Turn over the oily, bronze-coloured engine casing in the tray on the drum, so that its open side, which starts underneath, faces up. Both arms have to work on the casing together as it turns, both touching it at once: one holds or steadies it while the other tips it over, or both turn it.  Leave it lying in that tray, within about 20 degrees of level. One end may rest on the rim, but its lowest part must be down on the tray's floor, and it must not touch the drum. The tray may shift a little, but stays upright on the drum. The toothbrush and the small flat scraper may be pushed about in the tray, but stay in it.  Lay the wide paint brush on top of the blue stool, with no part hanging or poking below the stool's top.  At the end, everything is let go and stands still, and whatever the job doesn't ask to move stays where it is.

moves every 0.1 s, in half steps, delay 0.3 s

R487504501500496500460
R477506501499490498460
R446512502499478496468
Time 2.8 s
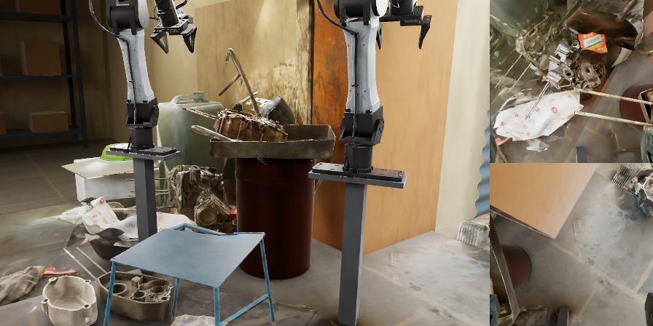C514 R604488542520588542590500456098 L444489621519588544591501459098

R418512503499466493486
R385516502502452490493
R369520503502442487500
R362526504501436486500
R364528505501436486500
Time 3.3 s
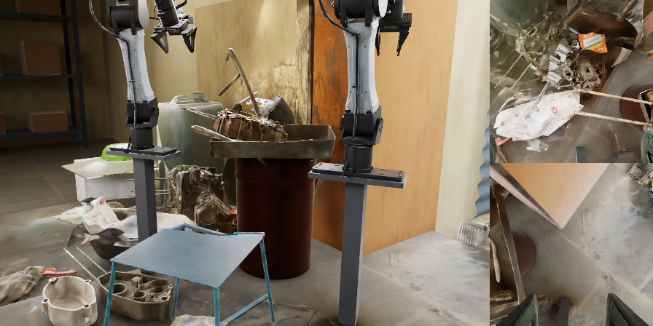C514 R594493542513590541595500469047 L444489621519588544591501459098

R368530504499436487500
R371530504499438487500
R374530504501440489500
R374530504499440490500
R372534506498440491500
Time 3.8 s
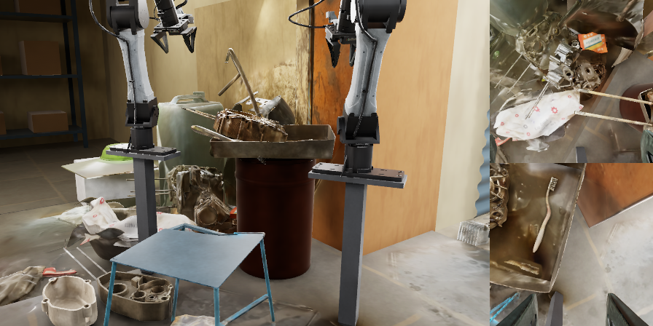C514 R560502543497591540597493524047 L444489621519588544591501459098

R369538508496440490500
R368540507496438490500
R365538507496434490500
R361540508496432490500
R352536510499430493500
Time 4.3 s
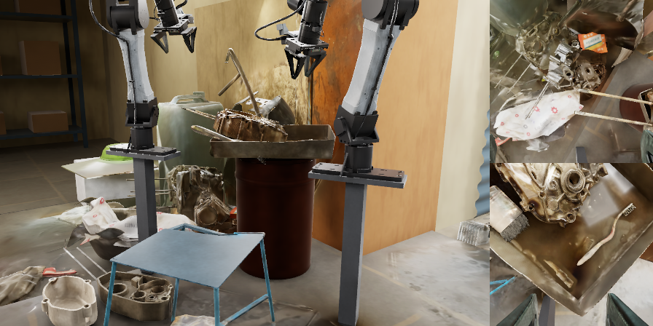C514 R535509544485593534579490560047 L444489621519588544591501459098

R346540515503432497500
R345548514502434499500
R370562513500448500500
R391572513500458503500
R429556509500474506500
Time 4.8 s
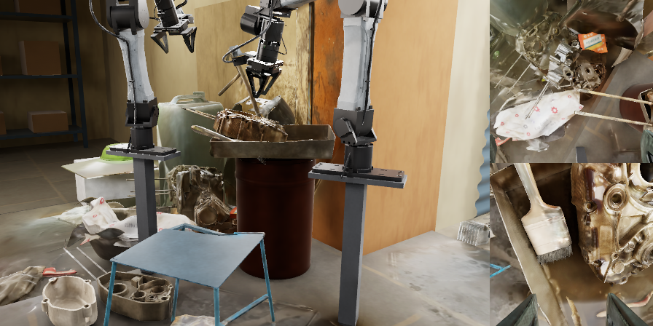C514 R507522546482596521545489589047 L444489621519588544591501459098

R453544504500484506500
R472522498500490506500
R482512492498492504500
R485506489498494501500
R485504492498494501500
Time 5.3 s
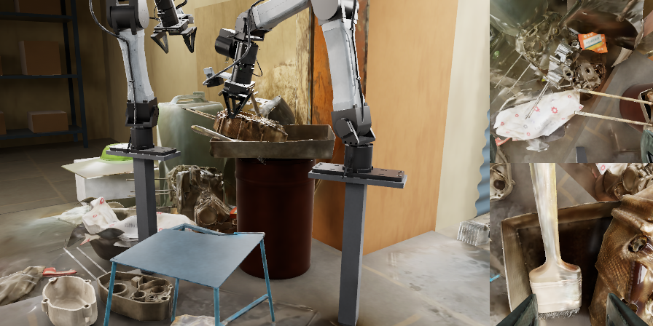C514 R492535550478596518527488596047 L444489621519588544591501459098

R485504492
R486504493
R488500495
R490498498
R493498501
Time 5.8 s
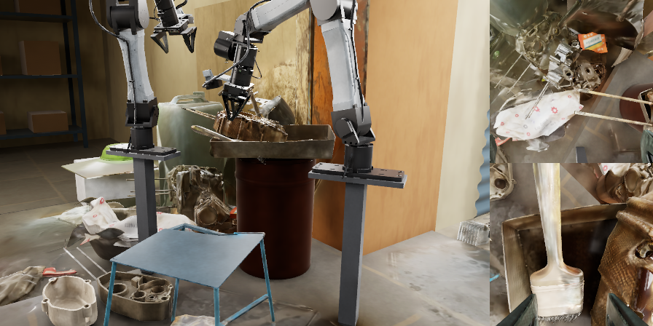C514 R491536550478596517525489596047 L444489621519588544591501459098

R496496501
R496496501
R497496503
R497496503
R497496503
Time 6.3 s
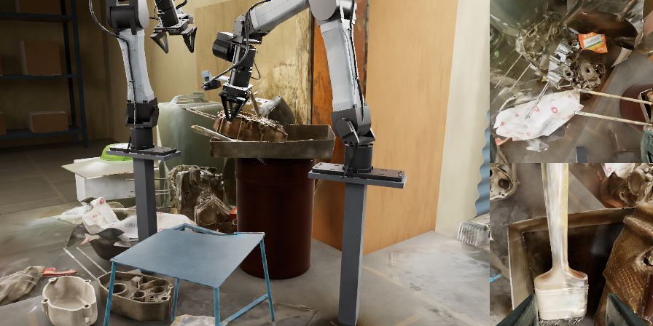C514 R490537549478596516524490597047 L444489621519588544591501459098

R497496503
R498496501
R498496501
R498496501
R498496501
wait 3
R486514496503502503500
R471530494504502505500
R470560489
R480590486498506494500
R496592490495508491500
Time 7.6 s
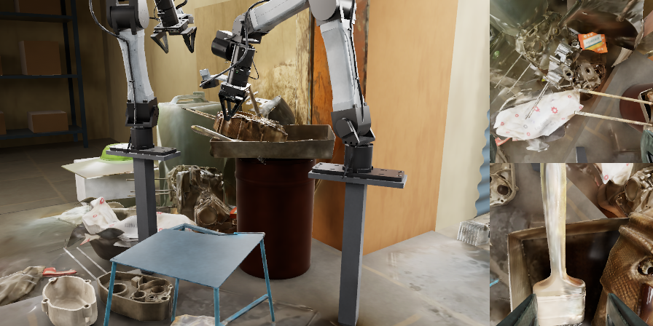C514 R487536550474595519523487596047 L444489621519588544591501459098

R509576495494508490500
R516556500496508490500
R516546500498508491500
R520538498496506490500
R522532494496506490500
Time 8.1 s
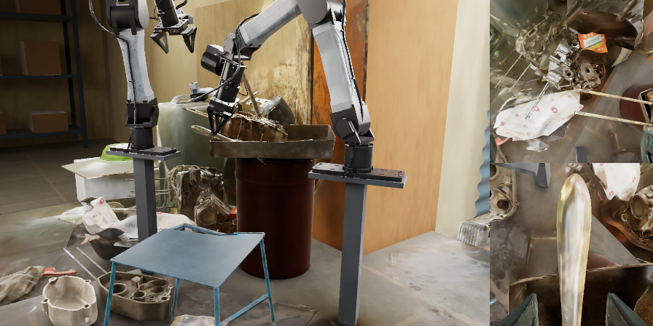C514 R479547549471594519522487597047 L444489621518588544591501459098

R522526494498506491500
R520522496498506491500
R522522494498506491500
R520522496496506493500
R519520494498504494460
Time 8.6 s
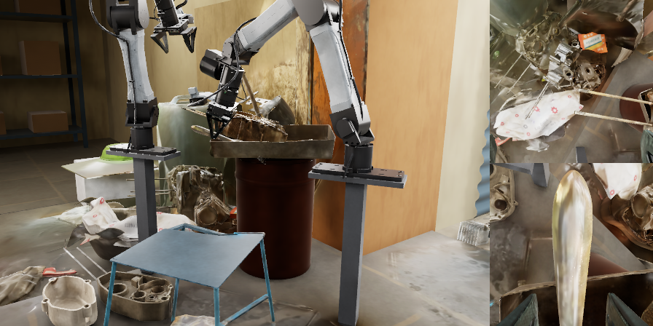C514 R479549550471594519523487596047 L444489621518588544591501459098

R513512497499502496460
R507506499500502497477
R506504500499502498479
R506504500499502498479
R504504499499500498479
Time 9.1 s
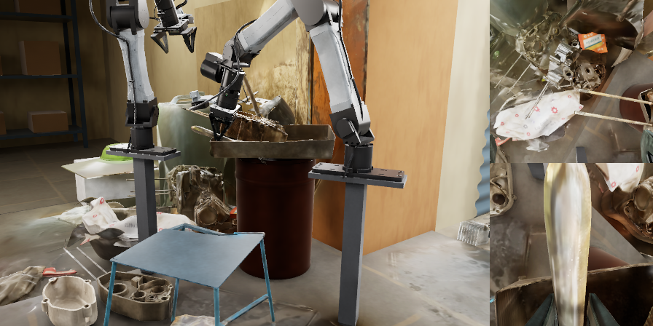C514 R481551549474595519524487596022 L444489621518588544591501459098

R504504499
R504504499
R504504499
R504504499
R504504499
R504504499
R504504499
R504504499
R500482497
R499462496500496497490
R490414495502492496490
R473368500504486499490
R445350468508478503490
R435364426511470504490
R440412380509464498490
R445440362509466498490
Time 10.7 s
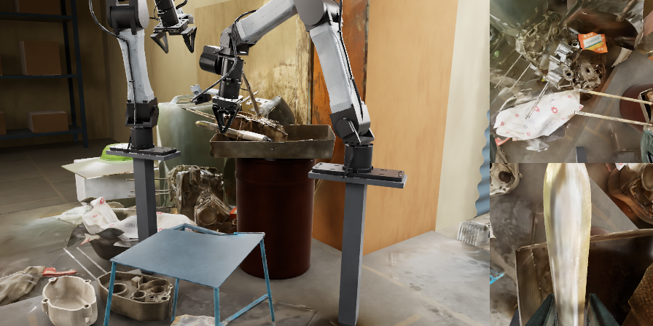C514 R484542546484598514522490597023 L444489621518588544591501459098

R451462359510474499490
R457474360510478502490
R467498362507484502490
R475522362504486499490
R473536366504488499490
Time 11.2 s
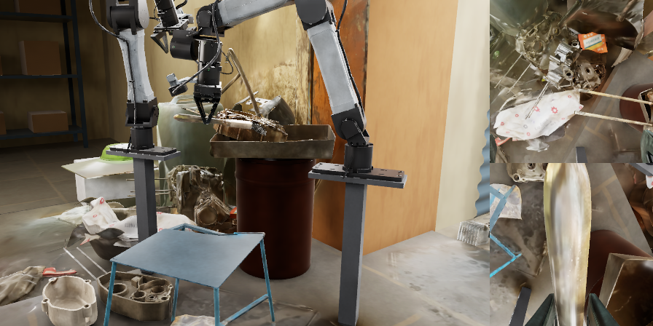C514 R474536519491599511496489599023 L444489621518588544591501459098

R468548369504490499490
R470564369502490496490
R473570366502490493490
R472568365500490494490
R464566364500490497490
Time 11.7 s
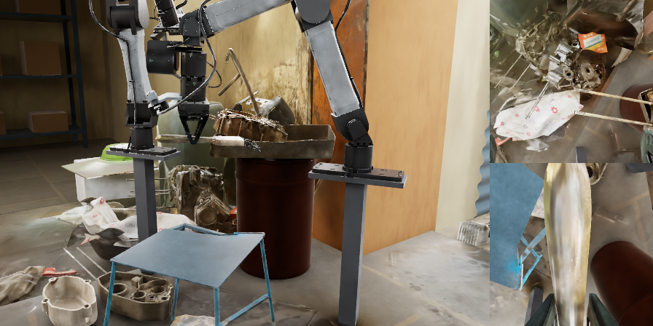C514 R469547486495599512480487597023 L444489621518588544591501459098

R454562378498490504490
R452564391497492505490
R461572422497496505490
R464580441495498507490
R472582466495498507490
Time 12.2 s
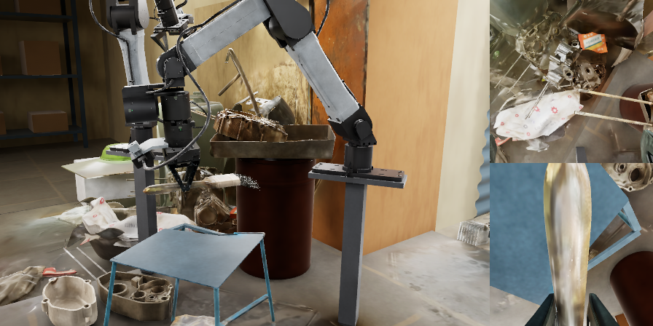C514 R467567461503599514469488594023 L444489621518588544591501459098

R477584477495498507490
R488566484
R498552489
R497532487
R490520485
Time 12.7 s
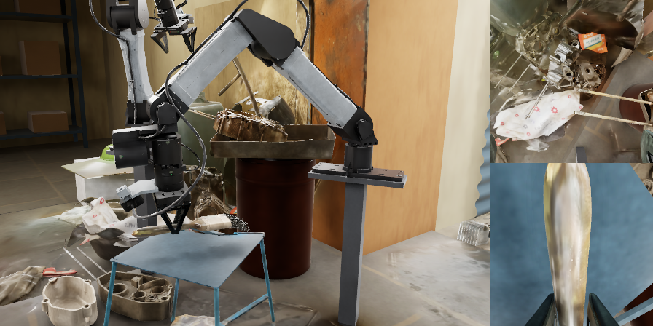C514 R463585455500599513469487594023 L444489621518588544591501459098

R491508487
R491502487
R492498485
R491498487
R491498487
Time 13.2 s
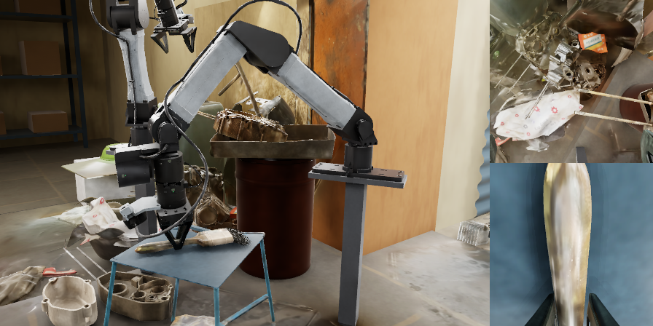C514 R464592455501599514469487594023 L444489621518588544591501459098

R491498487
R491496487
R492496488
R492496491498498501515
R492496494498500501515
R493496495498500501513
R496494498
R497496500
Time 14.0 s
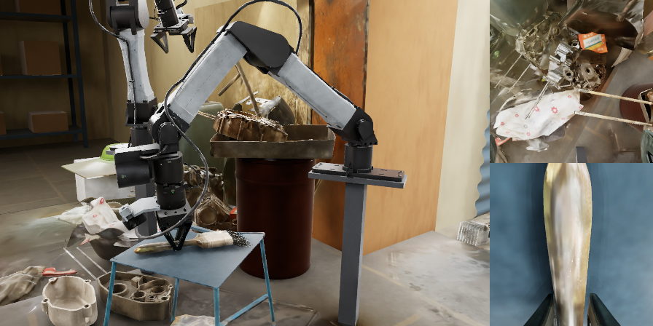C514 R464592454501599513468487594029 L444489621518588544591501459098

R497496500
hold
hold
hold
hold
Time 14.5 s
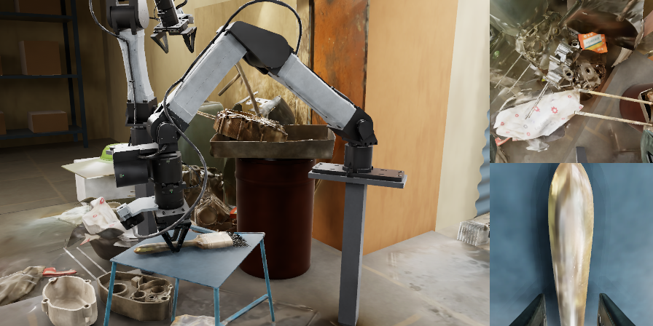C514 R463592454500599513468488594036 L444489621518588544591501459098

R501478502
R500456500
R497410500
R486366499498500507500
R481324511496504517500 L500502500499498498486
R479306524496506525500 L501504502496498498486
R499320559497510527500 L503512503492494497493
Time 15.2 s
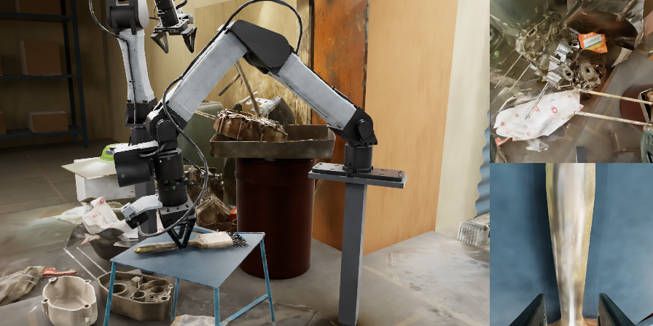C514 R467588455507599515467488594036 L444489621518588544591501459098

R515342593500516524500 L505518503488490492500
R541372629504520520500 L508524503482482489500
R553390642507522517500 L510530502477478486500
R557400647510520518500 L511540504470472484500
R555402648511520519500 L514546504464466481500
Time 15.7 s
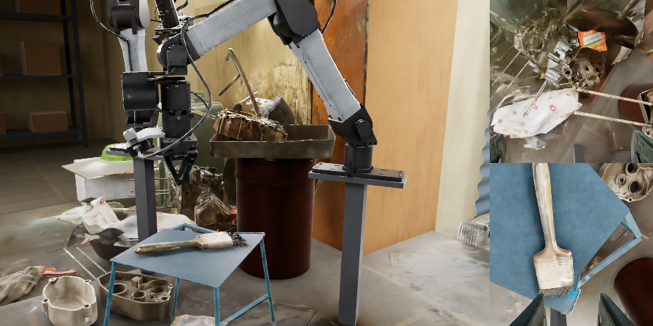C514 R467555462496599512474488596036 L444491622518589541592499462085

R549412653513520521500 L514550504460460479500
R545422660513520521500 L514550504459454477500
R539436666513520521500 L514550501457450479500
R530446668513520521500 L514550498456448480500
R519458667513522521500 L514550495453446483500
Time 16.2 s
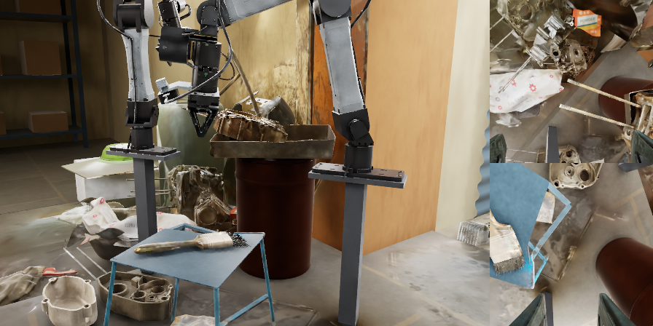C514 R476534493484597516496483599036 L446501623518596523598485484085

R511468664513522521500 L514550495453444486500
R499470663511522525500 L514548495454444487500
R491470665511522525500 L514546495454442490500
R488478665508522525500 L512544492452442491500
R488488662507522523500 L512546492451442493500
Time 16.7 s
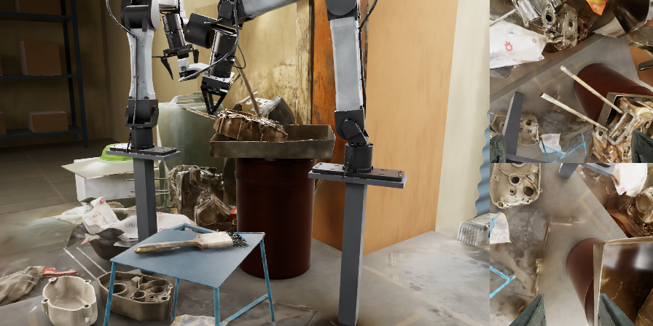C514 R479527529474593527520477595036 L448512623521598501596479520085

R488488662507522523500 L512542492451442495500
R485482662507522523500 L513542491451442498500
R485482662505524524500 L514540495455444500500
R486482664507524526500 L514536501460446500500
R490494658505524524500 L513532502466452501500
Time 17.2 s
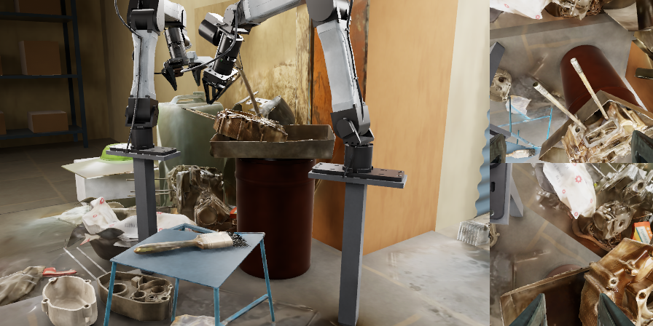C514 R475525563466586538542477588036 L449521621525595479583490555085

R493506653504522523500 L511528501469456501500
R497528630502518517500 L508524501472464501500
R503546612501512513500 L507520499474468501500
R505546578499508508500 L506516498482476500500
R505536557501504507500 L504508499486480499500
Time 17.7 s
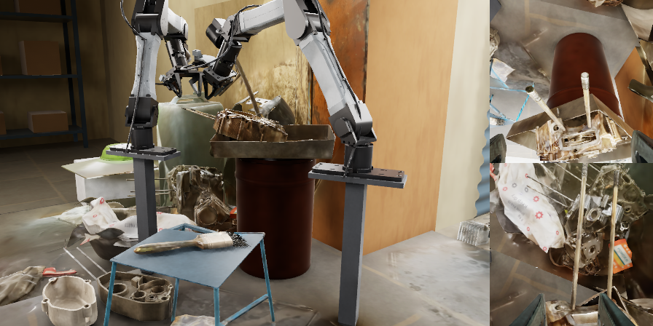C514 R472525593461579547556480580036 L451527621529590469567504574085

R505514533502502506500 L503504497489486499500
R504496523502502506500 L503506497490490498500
R506490516 L503504497492492497500
R506492516 L503504497493494498500
R509496516 L500502497493494498500
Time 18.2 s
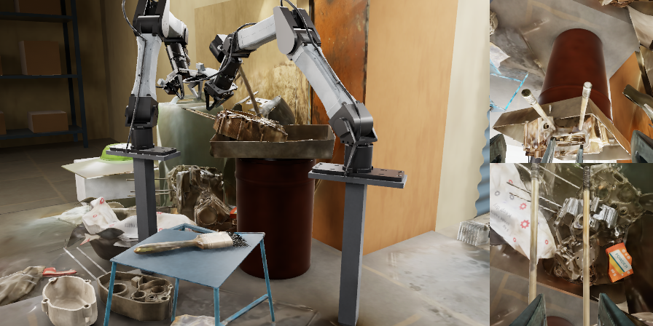C514 R472535605460579547560483578036 L452529622531589466559511580085

R510496515 L500502497495496497500
R509496513
R505500509
hold
hold
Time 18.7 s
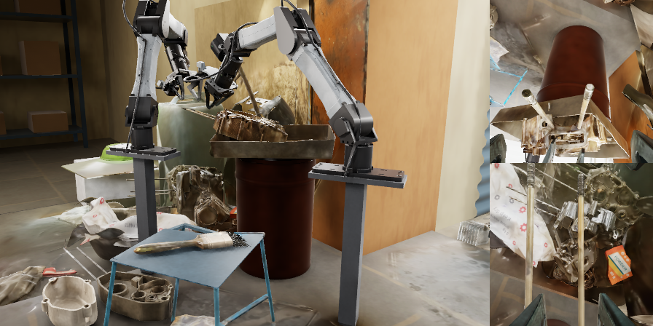C514 R473534606460578548561483578036 L452530621533587464557512581085

hold
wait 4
R494514508 L502516490498500501500
R489528518499500498500 L506530479496500501500
R486548523497502497500 L510544478
R487562525496502495500 L513546478501500502500
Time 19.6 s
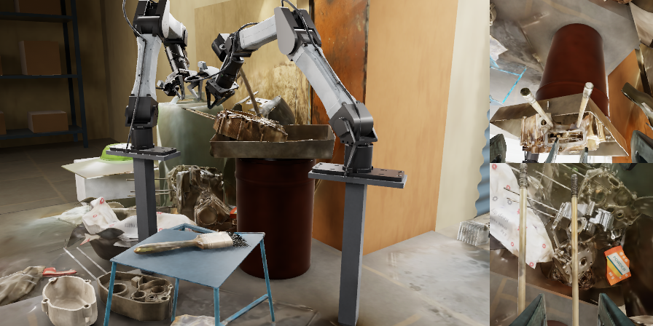C514 R473534607460577549561483577036 L452530621534587463556513582085

R492554518496502495500 L512532484
R496538514 L515516490
R499518511 L511506498507500499500
R499508511 L511502501510500499500
R499504508 L510496502510500499500
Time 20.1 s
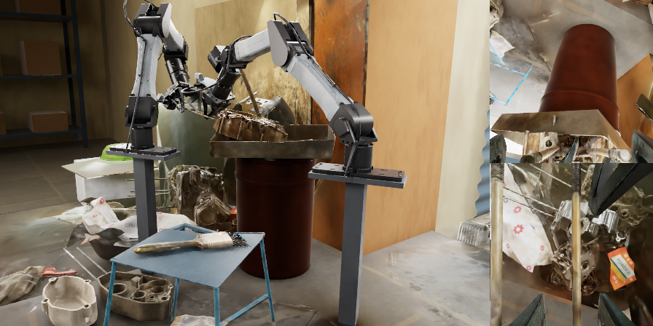C514 R470544611461579547561484578036 L452541616533585458556519581085

R502504506 L510490502510500499500
R503504503 L510486505510502499500
R504502502 L511486506511502498500
R504502502 L511484506511502498500
R504502502 L509484508511502498500
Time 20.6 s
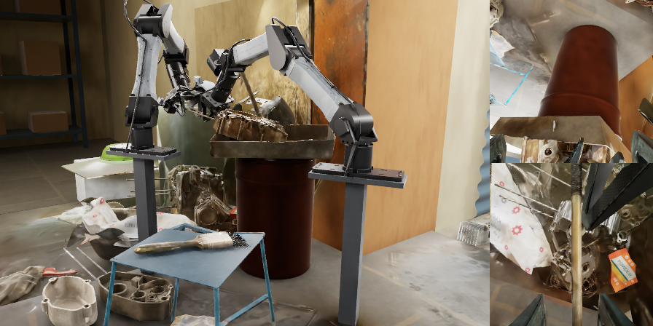C514 R469546613460578548561484578036 L453544615532585458555520581085

R504502502 L507484505509500498500
R504502502 L504490505507500499500
R504502502 L503496503
R504502502
hold
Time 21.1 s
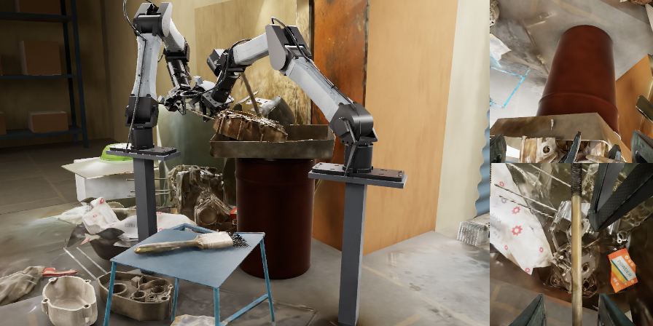C514 R469546613460578548561484578036 L454542616533586461556516581085

hold
hold
R503502500500502500464 L500500500500500500460
R502502499500500500464 L499500498500500500460
R502502499500500500488 L499500498500500500460
R500502497499500498495 L499500498500500500460
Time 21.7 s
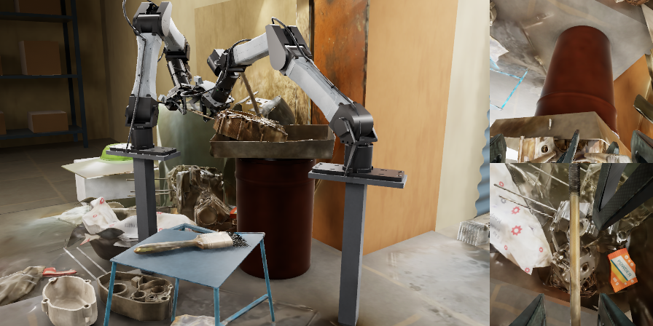C514 R469546613460578548561484577025 L454542616533586462556515582075

R500502497499500498495 L500500500500500500460
R500502497500500500495 L500500500500500500460
hold
R500504497
R500504497
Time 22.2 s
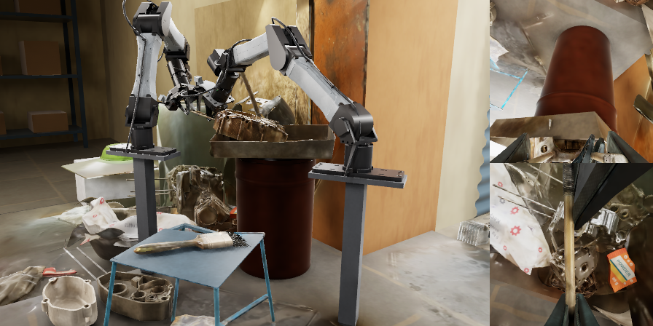C514 R469546613461578548562484577006 L454542616533586462556515582053

hold
hold
R500504497
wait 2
R500498497 L499494498501500504490
R502494496 L500490500504500507490
R505480496503500503495 L505474496508500512490
R509466495505500506495 L509458495510500515490
R518442490509500511495 L519432491518502514490
R527424485511500512495 L529412488525502510490
R540406479513500515495 L542390482537506505490
R547392475515500517495 L555378478545510500490
R559382470516500521495 L567368473556518491490
R563380466514498522495 L574366469561524484490
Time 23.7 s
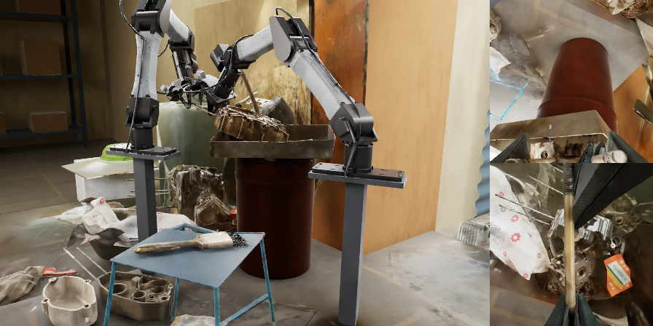C514 R471538611457573553563482576006 L456533614522593472556512582053

R568382459514496522495 L579368463562532480490
R571384456515496524495 L583370459561538476490
R570394455516494521495 L584382456557544474490
R565402453515492517495 L581390456556548472490
R558416457513490512495 L574406457552552471490
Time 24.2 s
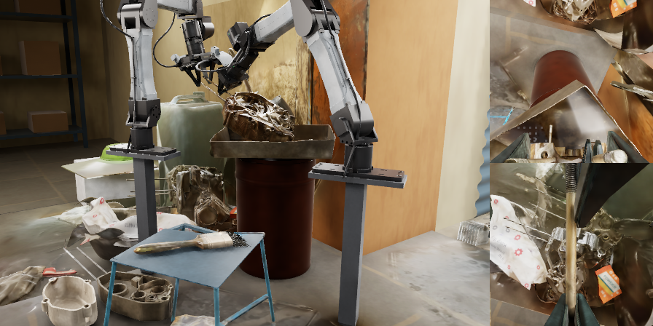C514 R482518604448561560566484573006 L468512607521598506567481572053

R551426458515488511495 L567418458549556471490
R541442459514486507495 L556436461545558469490
R534456460511484504495 L549450459543562467490
R528466459510484499495 L545462460542564469490
R524472458510482499495 L541468459543566470490
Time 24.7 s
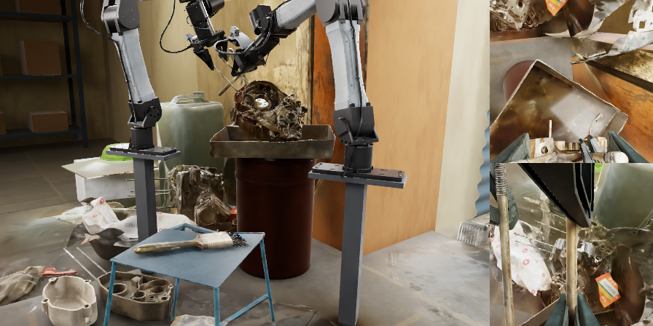C514 R492506596442553562567488573006 L480499601538587530578452541053

R520480459510482496495 L538476459546568473490
R517484459510482496495 L534480457547568475490
R511490458510480494495 L528484457550570478490
R507494459510480494495 L526488456551570482490
R501492462510480494495 L521486457555572484490
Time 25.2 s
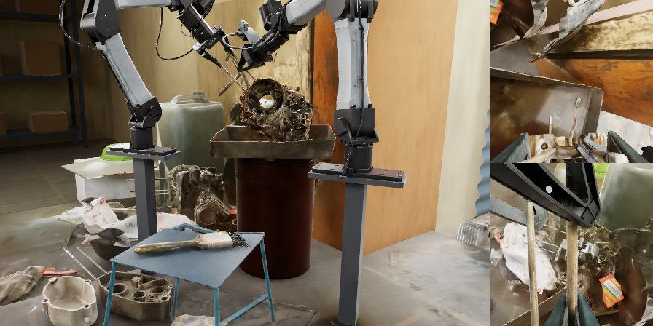C514 R496503591438551560565490575006 L485497598561570537573432508053

R497492463511480491495 L517482459558574487490
R494490463512478489495 L513480457560574487490
R491488463512480489495 L511478455565574489490
R488490462515480490495 L510478457569574488490
R488490462515480490495 L510478454573576486490
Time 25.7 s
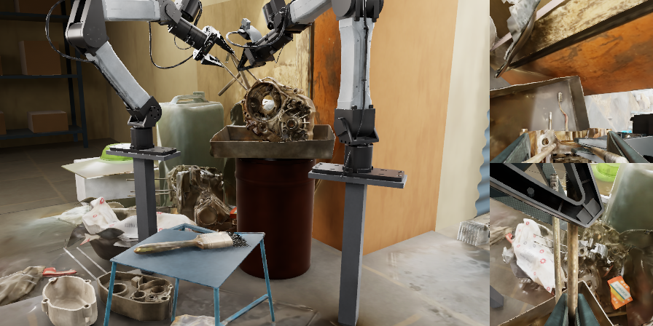C514 R496503585434550556561492579006 L487496594581550532558424470053

R488496462515480490495 L509482452579578487490
R487500464516478488495 L507486454584576487490
R487508467515480487495 L507492454589576486490
R486514472515480487495 L507496459590574485490
R487520476515482487495 L508500464595574484490
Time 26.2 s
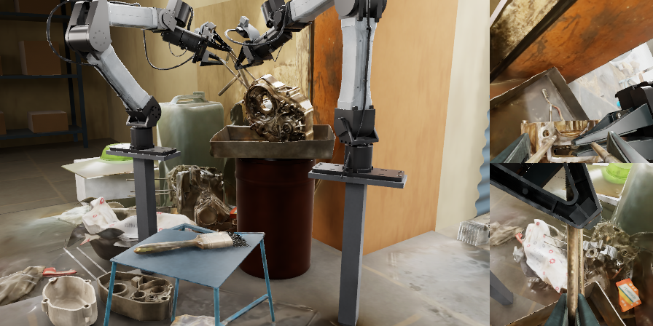C514 R493502580431549553558494581006 L487493590592535516537430439053

R487526479515484487495 L507504465596574482490
R487528485514486488495 L505506469593570479490
R488524492513490491495 L506500476592566475490
R490516498512494495495 L507490483585558473490
R490510501512496495495 L508484488578550471490
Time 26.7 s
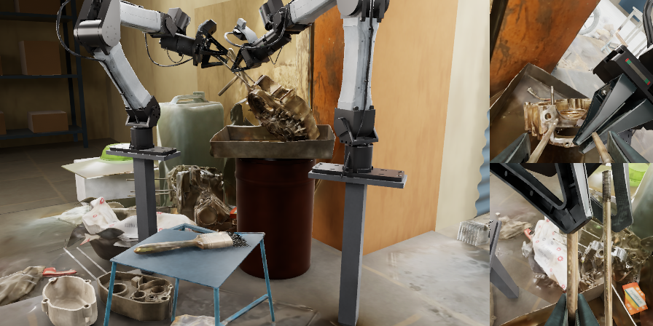C514 R491504575428550548551491585006 L486495585596527492506450414053

R491504505510496496495 L509480492566540472490
R494498508510498496495 L509478495554532474490
R497492508511498498495 L509474498542524479490
R497488508511500498495 L507474499531518481490
R498486510510500499495 L508474501524512485490
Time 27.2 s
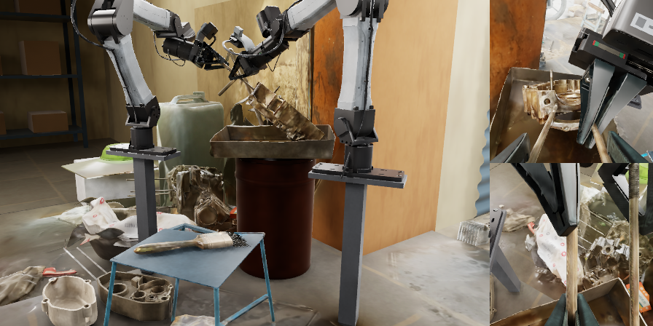C514 R489510573428552546548490587006 L486498582593527474479478405053

R499486508510500499495 L508474501518510484490
R499484508508500501495 L508474501514508485490
R498484507508500501495 L508474501511508488490
R497484505507500502495 L506476500506506489490
R497484505505500503495 L506476500505506490490
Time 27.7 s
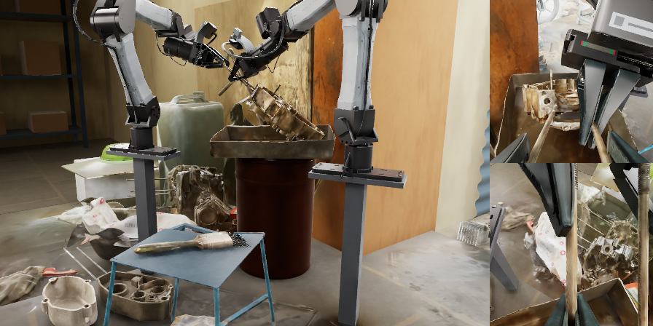C514 R489510573428552546547488587006 L486498582592527471473490404053

R497484503 L504478499502504490490
R497486503 L504478499501504492490
R497486503 L503480497501504492490
R496486501 L503480497501504492490
R496486501 L503482497498504491490
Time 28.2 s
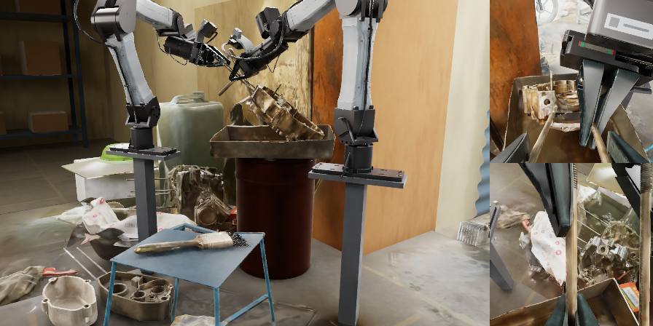C514 R490510574429552548548485587006 L486498582592527471472495404053

R494488500 L502482496498502491490
R496488498 L502484496496502493490
R496488498 L502484493496502493490
R496496495498498501495 L500496494496500498528
R498502494 L499508496495498504528
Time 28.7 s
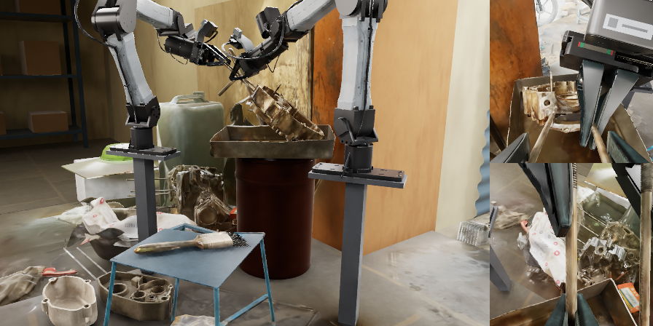C514 R490510575429551548548485586006 L486497582592527471471496404053

R498502494 L465510509494486505523
R498502494 L433528530493468514500
R492506494497498497495 L407526563500450516500
R489510494496498495495 L397518585510442515500
R477520499494496490495 L403516590513442515500
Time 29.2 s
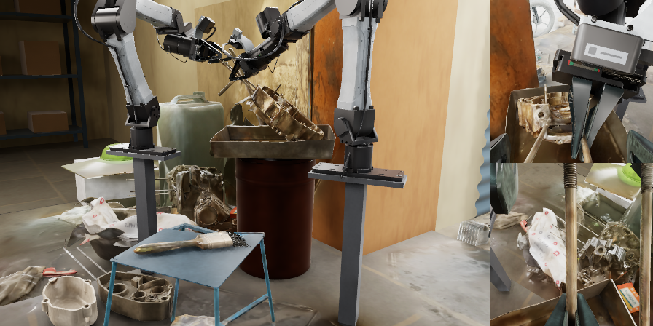C514 R490510575429551549548485586006 L484494581593521471472493404079

R469526501491496487495 L412522585507448517500
R458536507490496480495 L437530558496462517500
R451540508489496475495 L455534537489474518500
R447544512489496472495 L473540518483484517500
R444542512490496474495 L481542511483490517500
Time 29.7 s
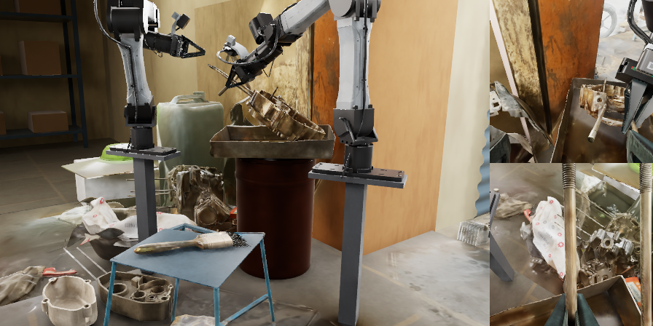C514 R486519575433561543544485589006 L465489599597520511512500401079

R445538513492496475495 L484544509483492517500
R447536512492496475495 L485544508483492517500
R448536511492496478495 L485546508482492516500
R451536511492496478495 L485546508482492516500
R455534510493496483495 L487546506483492517500
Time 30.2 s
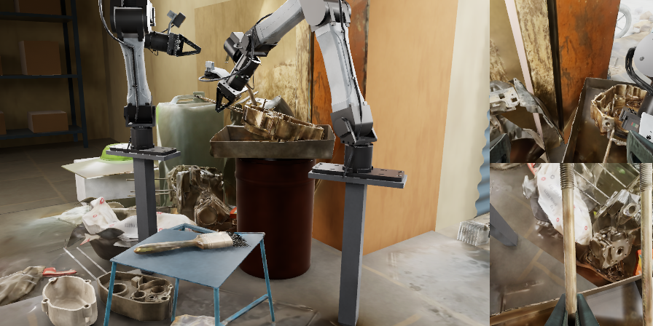C514 R478536576449580532538487592006 L464488600597520514515500401079

R457532509493496483495 L490542504485494516500
R460520506495496488495 L493534501489496512500
R461510505496496493495 L494524500495498510500
R466508498496494495495 L497514500497500505500
R471514491496492495495 L500506500
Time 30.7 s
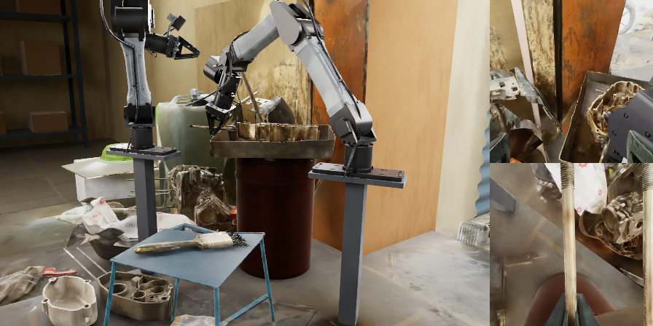C514 R474553578468592522535490593006 L462491601596524516518495402079

R477514486497492497495
R479514482497492497495
R481514482497492497495
R479514482496492498495
R480514480496492498495
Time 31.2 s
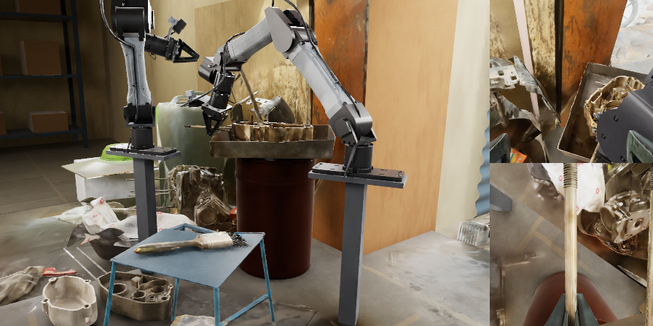C514 R472553580471593521536490593006 L462494601595528516519494402079

R480514480496492498495
R483514480496492498495
R486512481496492498495
R490512482494494500495
R493510483494494500495
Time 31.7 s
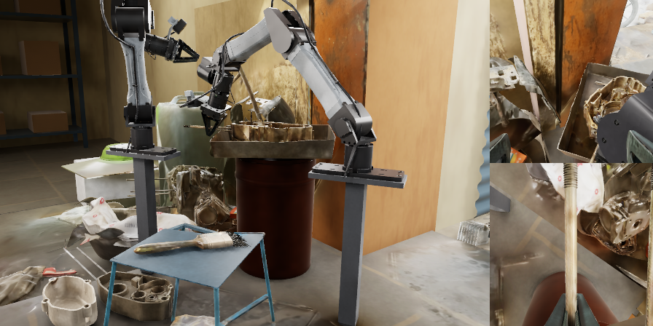C514 R471554581472593522536489593006 L462494601595528516519493402079

R494510484494494500495
R494510484494496500495
R496506493497498500515
R499500498500500500515
R499500498500500500512
R504484505
R502462509
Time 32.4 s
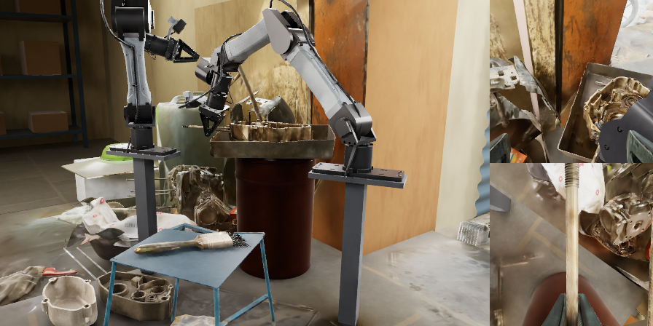C514 R470556579473594521534489594019 L462494601595528516518494402079

R498444507
R497414505504502505500
R495390504505502506500
R526384493507502508500
R553380485508504509500
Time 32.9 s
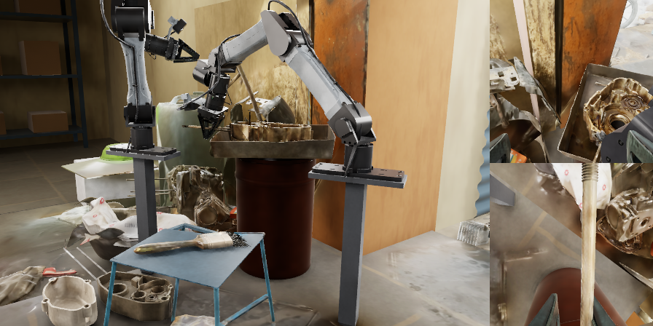C514 R470554578475595519533490594020 L462494601595527516518494402079

R572382476508504509500
R575378479509504511500
R564398491509504511500
R557426498507506508500
R542448503505506506500
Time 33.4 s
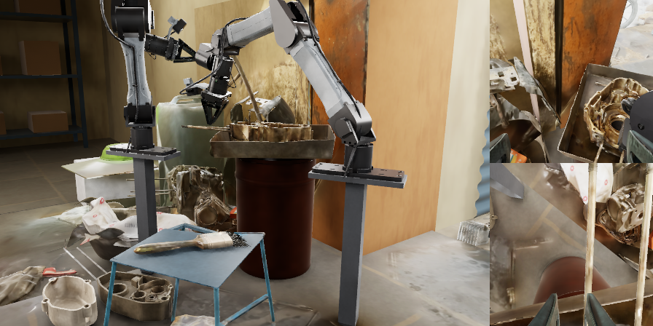C514 R474541573475595518531490594020 L462494601595527516518494402079

R534458502504504505500
R528454505505504506500
R527454506505506506500
R528452507505506506500
R528452507505506506500
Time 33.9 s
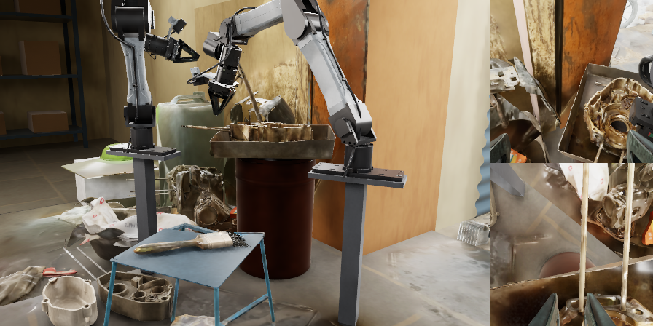C514 R479536571474595519531489595020 L462494601595527516518494402079

R522456507507506508500
R512466505505504506500
R503482500
hold
hold
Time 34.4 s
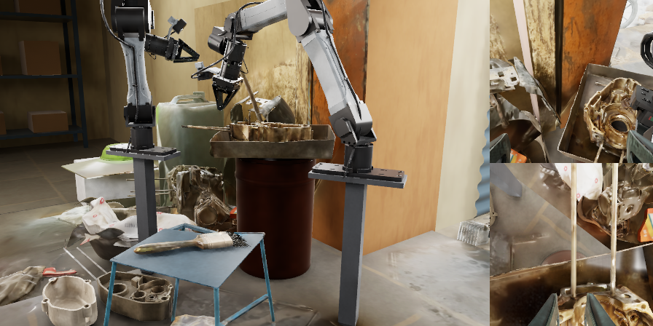C514 R482531572473594521533488594020 L462494601595527516518494402079

hold
hold
hold
hold
hold
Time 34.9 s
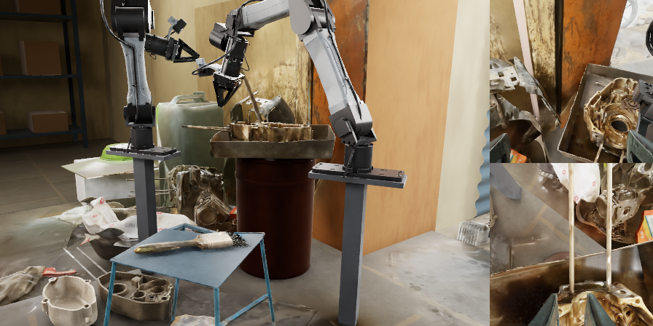C514 R482529572472593522533488593020 L462494601595527516518494402079

hold
hold
hold
hold
hold
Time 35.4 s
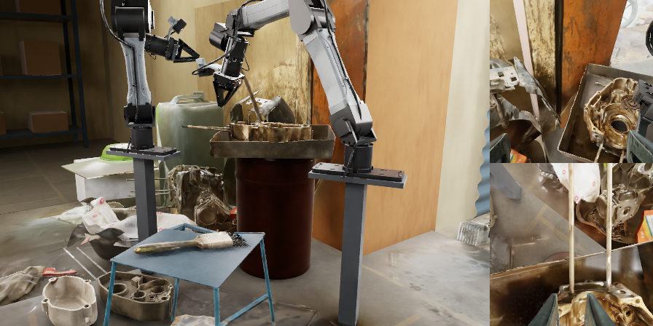C514 R482529572472593522533488593020 L462494601595527516518494402079

hold
hold
hold
hold
hold
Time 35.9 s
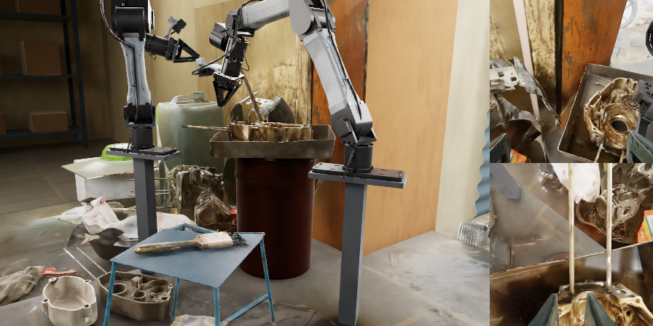C514 R482529572472593522534488593020 L462494601595527516518494402079

done
